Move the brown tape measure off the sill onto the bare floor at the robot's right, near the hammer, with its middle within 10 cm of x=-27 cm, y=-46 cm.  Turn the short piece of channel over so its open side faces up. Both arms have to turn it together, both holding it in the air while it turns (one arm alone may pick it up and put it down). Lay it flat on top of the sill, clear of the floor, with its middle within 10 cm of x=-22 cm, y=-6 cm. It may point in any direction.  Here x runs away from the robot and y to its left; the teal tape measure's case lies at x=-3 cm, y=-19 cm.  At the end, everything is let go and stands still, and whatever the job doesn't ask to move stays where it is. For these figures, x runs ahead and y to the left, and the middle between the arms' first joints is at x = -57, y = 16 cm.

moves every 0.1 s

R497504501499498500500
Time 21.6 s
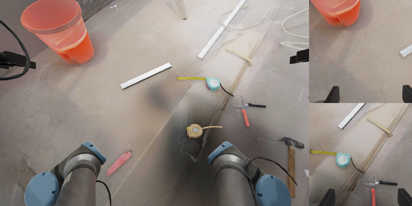C564 R608584326503586551600497499088 L384592329502589546600498499088

R489517504497492499500
R477536507494484497500
R463555509491475495500
R450569507489468493500
R438580501487462492500
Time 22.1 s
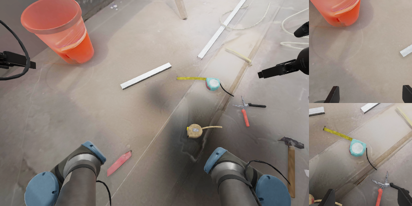C564 R593606329494592539594492533088 L384592329502589546600498499088

R430588491487458491500
R425592479486455490500
R425591467487453489500
R430586456488454489500
R439579448489456489500
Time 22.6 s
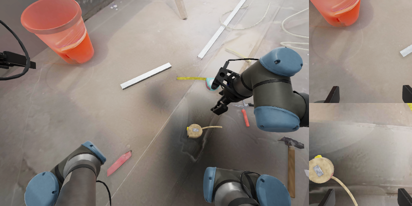C564 R560646315491599512546493588088 L384592329502589546600498499088

R452569446490461490500
R464556450492466491500
R477542459495474494500
R487525473497484496500
R495511488499493498500
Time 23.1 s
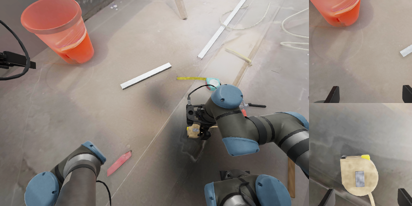C564 R547667297500600500504500600088 L384592329502589546600498499088

R499502497
R500501500
hold
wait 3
R499506499
R498511498500499500500
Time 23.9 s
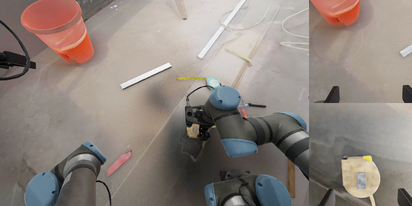C564 R546669296500600500503500600088 L384592329502589546600498499088

R497516496
R498515496499498500500
R498516496499498500500
R498512498
R498513499
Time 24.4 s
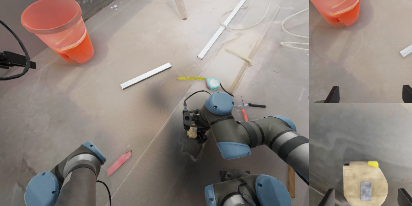C564 R546675295500600500501500600088 L384592329502589546600498499088

R499513500
R500516500
R500516500
R500514500
R500509500
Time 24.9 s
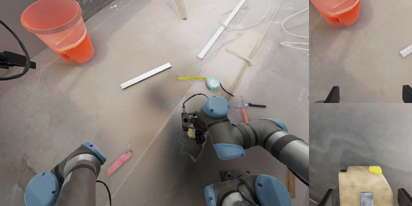C564 R545682295500600500501500600088 L384592329502589546600498499088

R500505500
R500502500500499500460
R500501500500499500460
R500500500500500500460
R500500500500500500460
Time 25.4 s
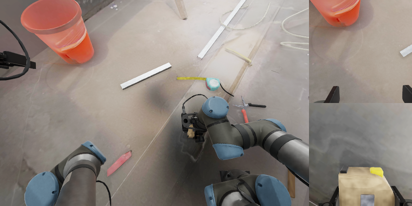C564 R545683295500600500500500600069 L384592329502589546600498499088

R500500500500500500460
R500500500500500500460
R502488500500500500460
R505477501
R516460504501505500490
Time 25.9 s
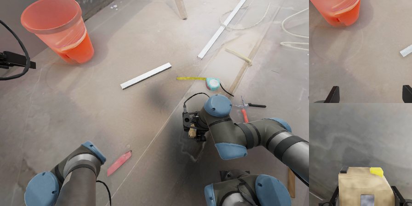C564 R547678295500600499501501600069 L384592329502589546600498499088

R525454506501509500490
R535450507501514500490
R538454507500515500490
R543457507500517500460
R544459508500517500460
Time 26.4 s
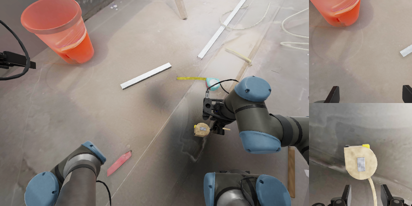C564 R561659297500600499520501598046 L384592329502589546600498499088

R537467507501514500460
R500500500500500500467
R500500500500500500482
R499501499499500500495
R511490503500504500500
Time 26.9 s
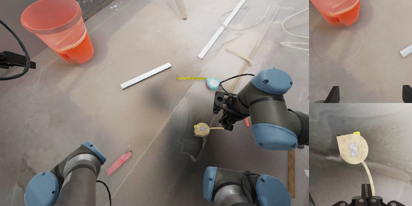C564 R569653298500600499531501595000 L384592329502589546600498499088

hold
hold
hold
R500498501501500500540
R500499500501500500540
R500499500500500500540
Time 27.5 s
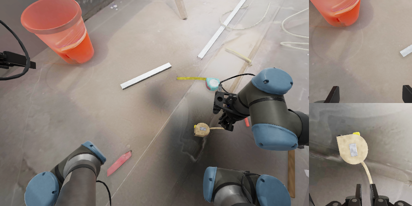C564 R569652299500600500530500595020 L384592329502589546600498499088

R500500500500500500540
R500500500500500500540
R500499500500500500540
R500500499500500500537
R500500499500500500525
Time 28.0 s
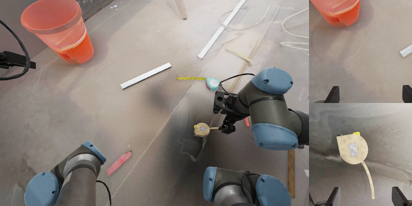C564 R569652299500600500530500595080 L384592329502589546600498499088

R500500499500500500513
hold
hold
hold
R492511500500497500500
R472534499500491500500
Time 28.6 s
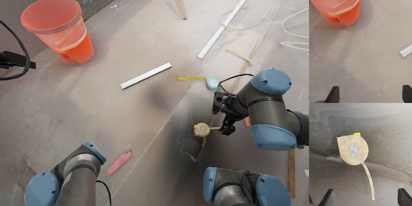C564 R567654299500600500528500596088 L384592329502589546600498499088

R454554494500485500500
R457550490500486500500
R477526493500492500500
R494507498
hold
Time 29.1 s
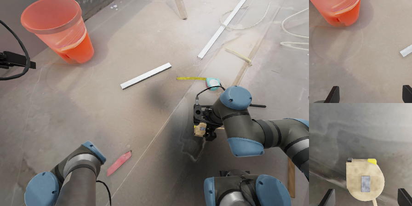C564 R555669296500600500514500599088 L384592329502589546600498499088

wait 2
R500506500
R500512500
R500517500
R500517500
R500513500
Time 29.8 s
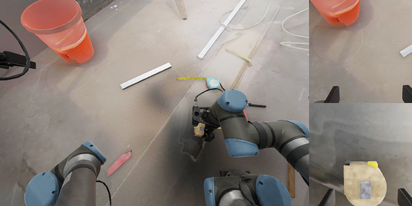C564 R555674297500600500514500599088 L384592329502589546600498499088

R500513499
R500514500
R500517499
R500516500
R500514499
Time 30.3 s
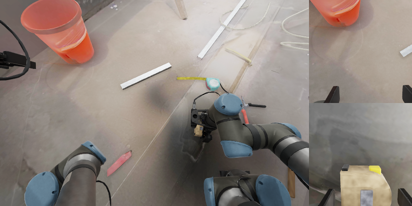C564 R555681296500600500514500599088 L384592329502589546600498499088

R500509500
R500505499
R500502500500501500460
R500502499500501500460
R500501500500501500460
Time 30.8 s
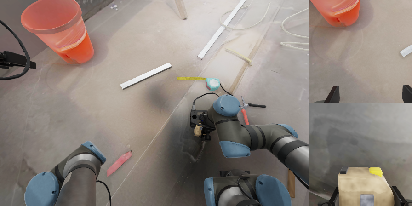C564 R555683296500600500514500599070 L384592329502589546600498499088

R500501500500500500460
R500500500500500500460
R500500500500500500460
R503489500500500500460
R505477500
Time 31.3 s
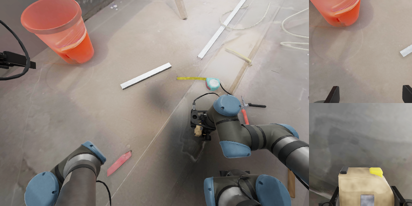C564 R555681296500600500514500599069 L384592329502589546600498499088

R516460503500505500490
R525454505500509500490
R536451507501514500490
R539454507501515500490
R542457507500517500490
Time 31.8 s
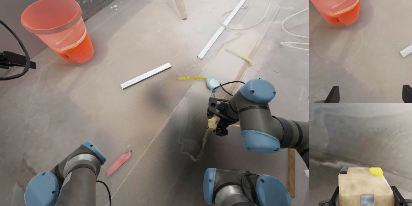C564 R569661298500600500531500595068 L384592329502589546600498499088

R543459508500517500490
R536468506500514500490
R529476505501510500490
R515488502500505500490
R506494502
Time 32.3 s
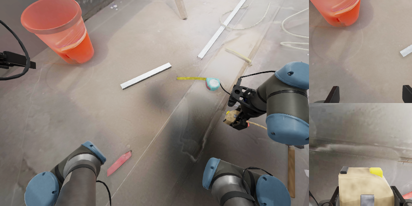C564 R582649301500600500547500588068 L384592329502589546600498499088

hold
hold
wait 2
R504502503500503500490
R516507511500511500490
R533515523501523500490
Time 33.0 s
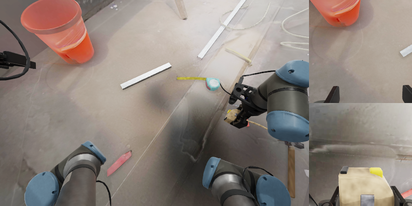C564 R584650302500600500551500586068 L384592329502589546600498499088

R550525530501534500490
R564533532500543500490
R576540528500549501490
R584545521500553501490
R587549511500554500490
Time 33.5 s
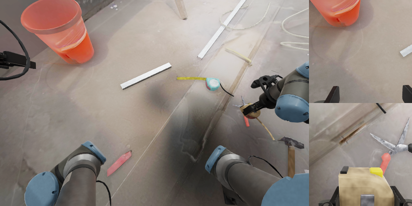C564 R618667316500600501597500526068 L384592329502589546600498499088

R584551500499552500490
R576549491500547500490
R564543486500541501490
R548534486500532501490
R529521489500520501490
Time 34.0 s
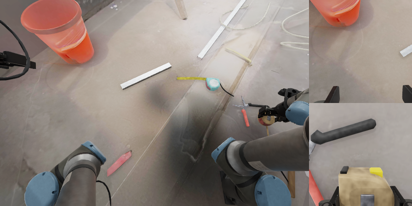C564 R647685313500600500593500463068 L384592329502589546600498499088

R513509495500508500490
R503502499
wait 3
R499501500
R499502500
R500503500
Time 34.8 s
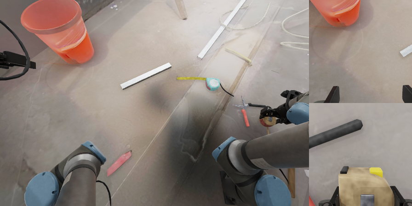C564 R650688312500600500590500457068 L384592329502589546600498499088

R500503499
R499503499
R499503499
R500503499
R500503499
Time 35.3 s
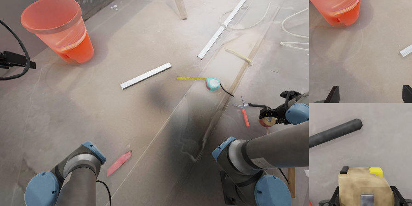C564 R650689312500600500590500457068 L384592329502589546600498499088

R499503499
R499502500
R499502500
hold
R500502500
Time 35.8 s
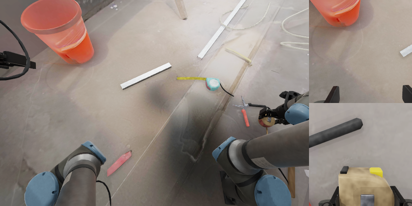C564 R650690312500600500590500457068 L384592329502589546600498499088

R500502499
R500502499
R499502499
R499502500
R499502500
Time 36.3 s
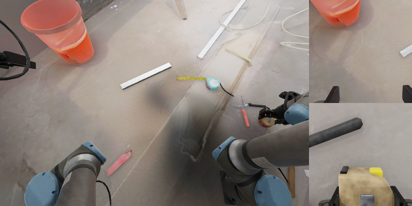C564 R650690312500600500590500457068 L384592329502589546600498499088

R500502500
R500500500
hold
R499499500
hold
R500499500500500500519
R500499500500500500519
R500498500500500500519
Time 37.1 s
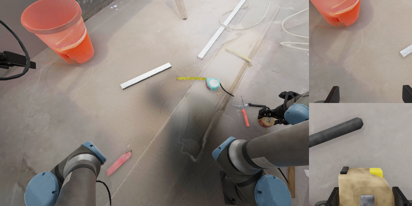C564 R650690312499600500590500457081 L384592329502589546600498499088

R500498500500500500513
R501487500
R500475500
R497456500
R492446500
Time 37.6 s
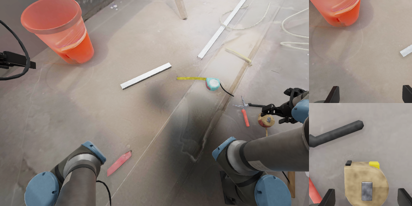C564 R649680312499600500590501457087 L384592329502589546600498499088

R494461500
R497483500
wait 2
L500501503
L500504512501503500500
L500510526502507499500
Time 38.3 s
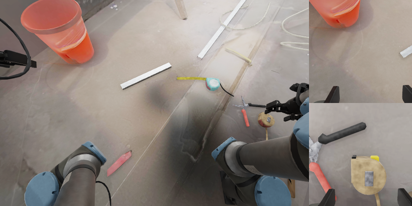C564 R648673312499600500590500457087 L384592332503588547600499497088

L502517541503511499500
L507524553503513499500
L514532562504516499500
L523541567505518498500
L533549570506520497500
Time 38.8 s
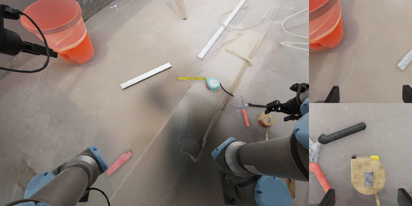C564 R648673312499600500590500457087 L390606358516585550596498473088

L544556570506521497500
L556563566506522497500
L567569559506523497500
L576574549506523496500
L582576537506523496500
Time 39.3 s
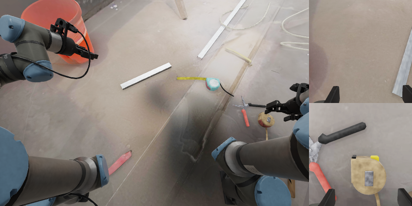C564 R648673312499600500590500457087 L418636386538578549581497441088

L586576524505522496500
L586574512505521496500
L582569501505519496500
L575563492504517496500
L565554486503515497500
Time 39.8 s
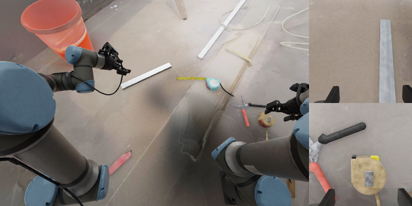C564 R648673312499600500590500457087 L455667389557572540559499419088

L553545484503512498500
L540533485503509498500
L524521490501506499500
L511509495
L503503499
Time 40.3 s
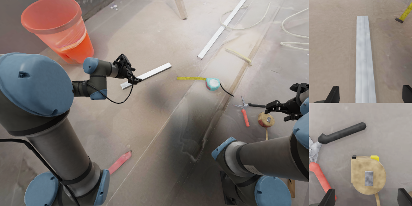C564 R648673312499600500590500457087 L469678384563570535549500413088

hold
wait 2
L499506502
L499512504500499500500
L499516505
L499516505
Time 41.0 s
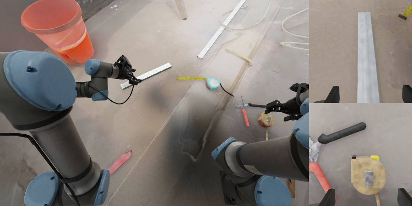C564 R648673312499600500590500457087 L469683385562570536550500413088

L499513504500499500500
L501513503
L503513502
L504515502
L503511502
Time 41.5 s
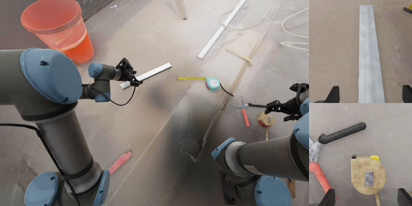C564 R648673312499600500590500457087 L470689387562570536550500414088

L501507501500500500460
L501503500500500500460
L500501500500500500460
L500501500500500500460
L500500500500500500460
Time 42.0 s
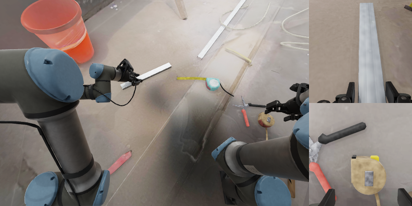C564 R648673312499600500590500457087 L470690387562570536550500414043

L500500500500500500460
L500500500500500500462
L500500500500500500462
R493495502498501503500 L504491497500500500462
R486490504495502507500 L507482494
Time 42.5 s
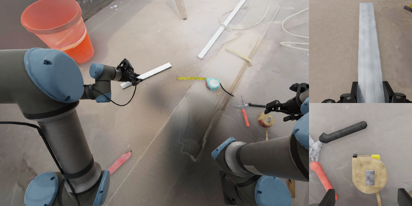C564 R647672312497600498590502456087 L471689386562570536550500414038

R476481508491503513500 L512468488500501500490
R471477509489504516500 L515461485500503500490
R468473510488505518500 L518455482501505500490
R467474510488505517500 L518455482501507500490
R467474510488504518500 L518455482500508500490
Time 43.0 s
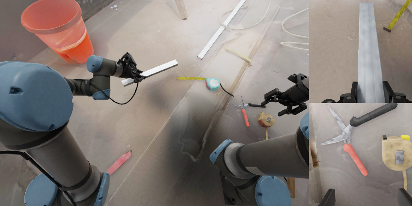C564 R633661316471594482584516449087 L478671379564570532545500410038

R467474510488504518500 L518455483500508500490
R468474510488505518500 L518454484501508500490
R467474511488505517500 L517455483501508499490
R467474511488505518500 L517455483500508499490
R467473510488504518500 L517455483500508500490
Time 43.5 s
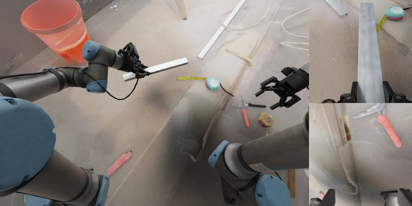C564 R618648320444577469574528438087 L486651371568569523533499406038

R468473510487504518500 L518454483501508500490
R467473510487504517500 L518454483501508500490
R468474511487505518500 L518455483500508500490
R467474511488505518500 L518455483500508500490
R468473511488505518500 L518455482501508500490
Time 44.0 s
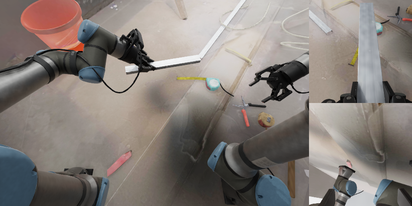C564 R602636325423550461559534427087 L494631363570570514521499402038

R467473511488504517500 L518455482501508500490
R468473511488504518500 L517455483500508500490
R468473511488504518500 L517456484500508499490
R469473511488505518500 L516459484500506499490
R468473511488504518500 L516461484501505500490
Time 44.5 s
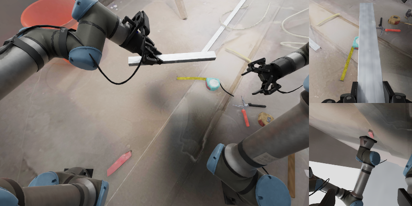C564 R587623330410519460544533417087 L502612356572569506509499400038

R468473511488504518500 L514463485
R468473511488504518500 L513464487
R469473512487505518500 L512467488
R469473512488505518500 L512469488
R468473511488504518500 L511472489
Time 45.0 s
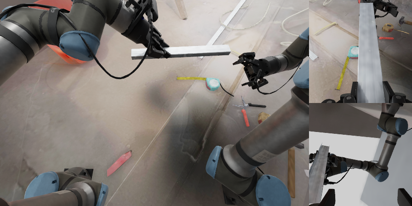C564 R573610335407485467529527408087 L507597350572570505508500400038

R468474511488504518500 L510473490
R468474511487504518500 L509475491
R469474512487505518500 L509475490
R469473511487504518500 L509476490
R469473512488504518500 L509476491
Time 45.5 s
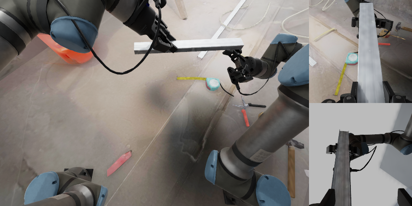C564 R560599339413456478517516403087 L511587346572570505508500400038

R469474512488504518500 L509476491
R469474512488505517500 L508476491
R474478510489504515500 L507479492
R478482508491503512500 L506483493
R489491505495501507500 L504490496
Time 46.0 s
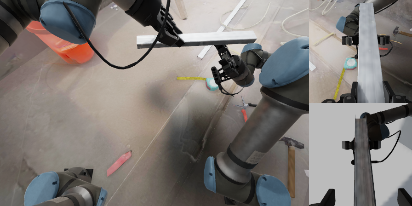C564 R546587344427432494508501400087 L515577343572570505508500400038

R495497502498501503500 L501495498
hold
hold
hold
R490490500
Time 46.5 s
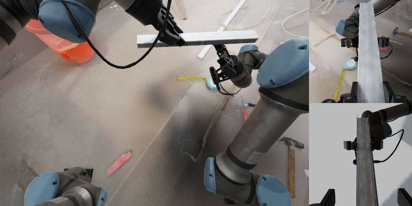C564 R545587344428431495507500400087 L515576342572570505508500400038

R479480499
R472473498
R473474498
R483483498500500500460
R491491499500500500460
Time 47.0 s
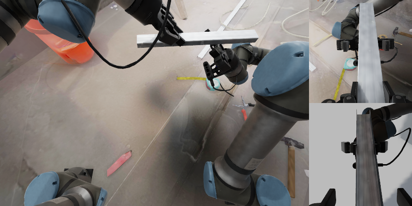C564 R536577344428431495507500400078 L515576342572570505508500400038

R498497499500500500460
R498498499500499500460
R499498499501499500460
R500499500501500500460
R500499500501500500463
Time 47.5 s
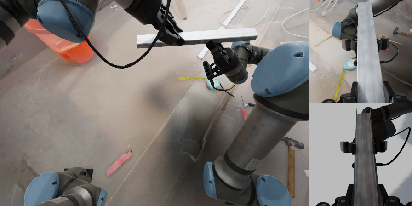C564 R535577344428431494508500400037 L515576343572570506508500400038

R500500500500500500463
R500500500500500500463
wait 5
R500500500505500500490 L501501499505500500490
R500500500510500500490 L501501499510500501490
R499500500517500501490 L500501499517500501490
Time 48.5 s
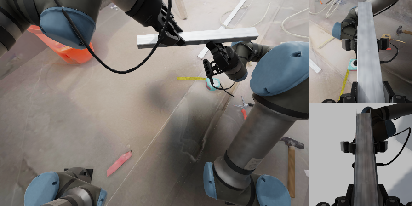C564 R536577344428431489507508401037 L515576342571569512508509401038

R499500500520500501490 L500501499520500502490
R499500500523500502490 L500501499523500502490
R499500501523500502490 L501501499523500502490
R499501501523499502490 L500501500522500501490
R499501501523499501490 L500501499522500501490
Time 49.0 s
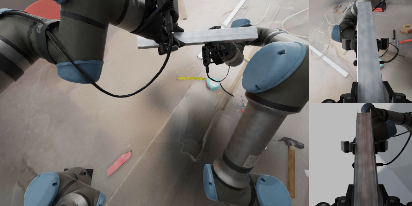C564 R536577344431437465507543410037 L515576342570562535507543410038

R499501500523500501490 L500501499522500502490
R499500500523500502490 L500500499523500502490
R499500500522500502490 L500500499523500502490
R499500500523500502490 L500501499523500502490
R499501500523500501490 L500501500523500502490
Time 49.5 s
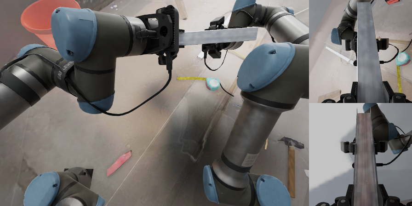C564 R535577344432452444505573432037 L515576342568547556506573432038

R499501501523500501490 L500501500523500502490
R499501501522500501490 L501501500522500502490
R499500501523500502490 L500501500523500502490
R500500500523500502490 L500501500523501502490
R499501500523500502490 L500502500523501502490
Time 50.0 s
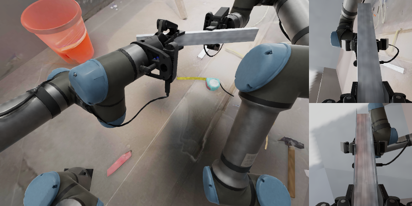C564 R535577344433474431503593462037 L515576342567526570503593463038

R500501500523500502490 L501502500522500502490
R500499500523500501490 L500501500522499501490
R499499500523500501490 L500500500523500501490
R499499500523500501490 L500500500523500502490
R499499499524499502490 L500500500523500502490
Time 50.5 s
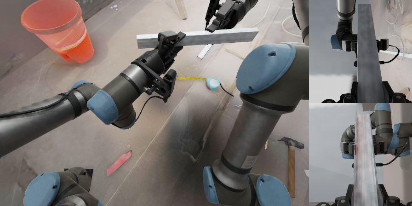C564 R536577344433499426501600498037 L515576342567501575500600499038

R499499499524499502490 L500500500523500502490
R499499499524500502490 L500501500523500501490
R499499500523500502490 L500501500523500502490
R499499500523500502490 L500501501523500502490
R499499500523500501490 L500501501523500502490
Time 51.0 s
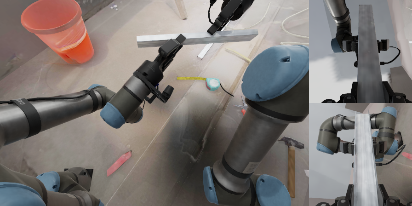C564 R535577344433524429497594534037 L515577342567476570497594535038

R499499499523500501490 L500500501523500501490
R499499499523500502490 L500500501522500501490
R499499499523500502490 L500500501523500502490
R499498500523500502490 L500501500523500502490
R499498500523500502490 L500501500523500502490
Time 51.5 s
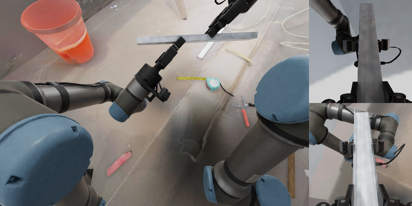C564 R535577344433546442495575566037 L515576342568454557495575566038

R499499500523500502490 L500501501522500502490
R500499499524501502490 L500501501523500502490
R500499500524501502490 L500501501523500502490
R499498499523500502490 L500501500523500501490
R499499500523500501490 L500501501522500501490
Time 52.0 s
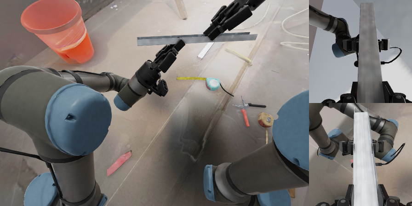C564 R535577344431562463493546589037 L515576342569438537494546589038

R499499499523500501490 L500501501523500502490
R499499500523500502490 L500501501523500502490
R499498499523500502490 L500501501523499502490
R500499499523500502490 L500502501522500501490
R500499499520500502490 L500501501519500502490
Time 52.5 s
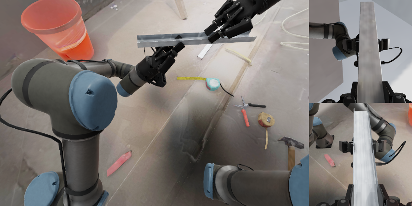C564 R535577344429569487493511599037 L515576342571431513493511599038

R499499500516500501490 L500501501516500501490
R499498500509500501490 L500501501508500501490
R499499500504500500490 L500501501503500500490
L500502500
L500501500
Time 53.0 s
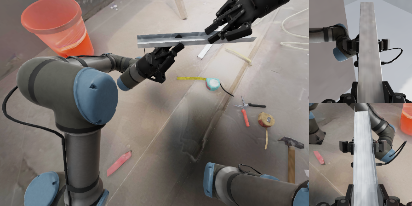C564 R535577344429570495493500600037 L515577342572431505493500600038

L500501500500500500540
L500501500500500500540
L500501500500500500540
L499501501500500500540
L499501501500500500532
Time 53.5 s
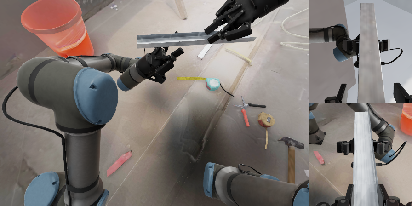C564 R535576344428570495493500600037 L515577342572431505493500600074

L499501501500500500520
L500500501500499500507
L500500501
hold
hold
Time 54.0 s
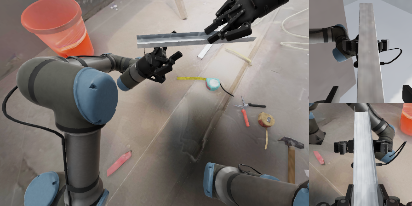C564 R535576344428570495493500600037 L515577342572431506492500600088

L492501500
L471504501500500499500
L444508501500501498500
L424512498
L416515492
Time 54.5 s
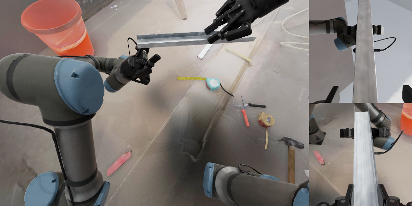C564 R535576344428570495493500600037 L495580342571429505493500600088

L418518487
L429520484
L446518484500499502500
L467512488
L486505494
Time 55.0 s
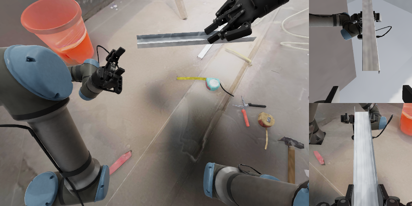C564 R535576344428570495493500600037 L469588336572431506492500600088

L497501499
hold
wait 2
R502508501500498500490
R507533506500493498490
R513569510500486496490
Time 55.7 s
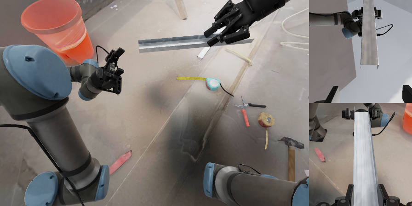C564 R537583345430571491487499599037 L468588336572431506492500600088

R518603510500480495490
R520625502500474496490
R521639489500470497490
R520643474499467498490
R519637459498467500490
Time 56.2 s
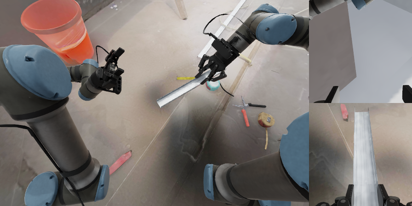C564 R546642341444574463446501584037 L468588336572431506492500600088

R517622450497469502490
R514600448497473504490
R511574454497479504490
R507545468498486503490
R503520485499494501490
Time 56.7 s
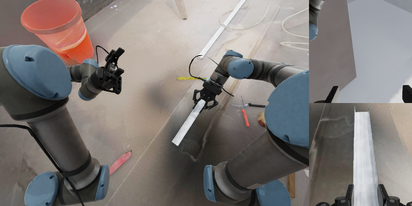C564 R551678322457571444420500560037 L468588336572431506492500600088

R500506495
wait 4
R500501499
R500502500
R500503500
R500503500
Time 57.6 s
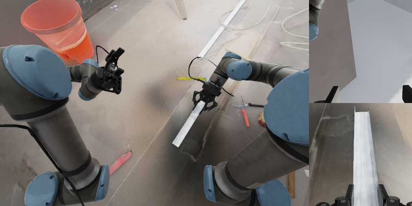C564 R551680321458571443420500560037 L468588336572431506492500600088

R500503500
R500503500
R500503500
R500502500
hold
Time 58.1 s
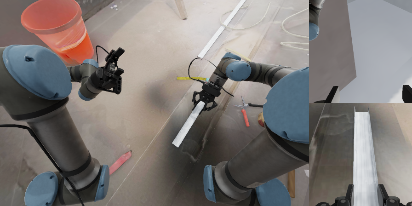C564 R551681321458571443420500560037 L468588336572431506492500600088

R500501499
R500502499
R500502500
R500502500
hold
R500502500
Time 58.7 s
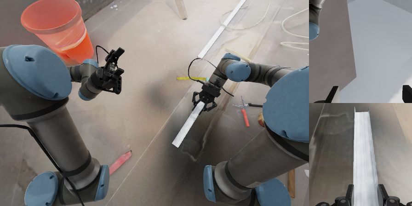C564 R551682321458571443420500560037 L468588336572431506492500600088

hold
R500502500
R500500500
hold
R500499500
R501498500
R501497500
R501498501
R501498502501500500540
R501498502501500500540
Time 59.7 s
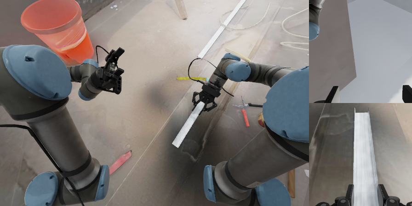C564 R551681321458570443420500560042 L468588336572431506492500600088

R501498501500500500540
R500499500500500500540
R503493504500500500529
R505487507500500500518
R511468515500500500505
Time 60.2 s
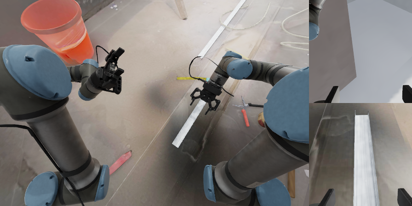C564 R552678323457570443420500560087 L468588336572431506492500600088

R515455520
R518446524
R518446524
R516453521
R514460518
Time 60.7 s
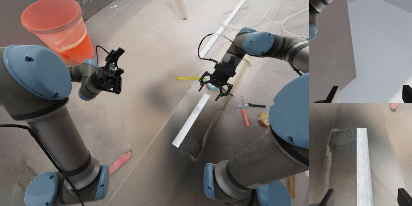C564 R559658332457570443420500560087 L468588336572431506492500600088

R508478510
R504490505
hold
hold
hold
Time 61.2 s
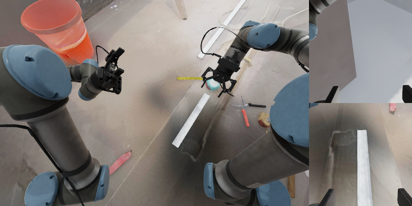C564 R561652334457570443420500560087 L468588336572431506492500600088

hold
hold
hold
hold
hold
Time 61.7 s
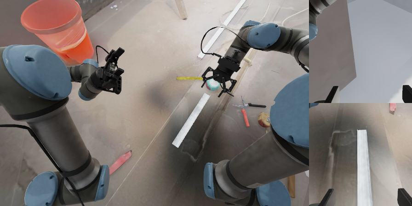C564 R561652334457570443420500560087 L468588336572431506492500600088

hold
hold
hold
hold
hold
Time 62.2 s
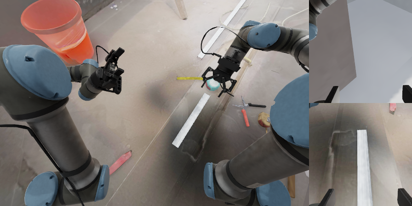C564 R561652334457570443420500560087 L468588336572431506492500600088

done
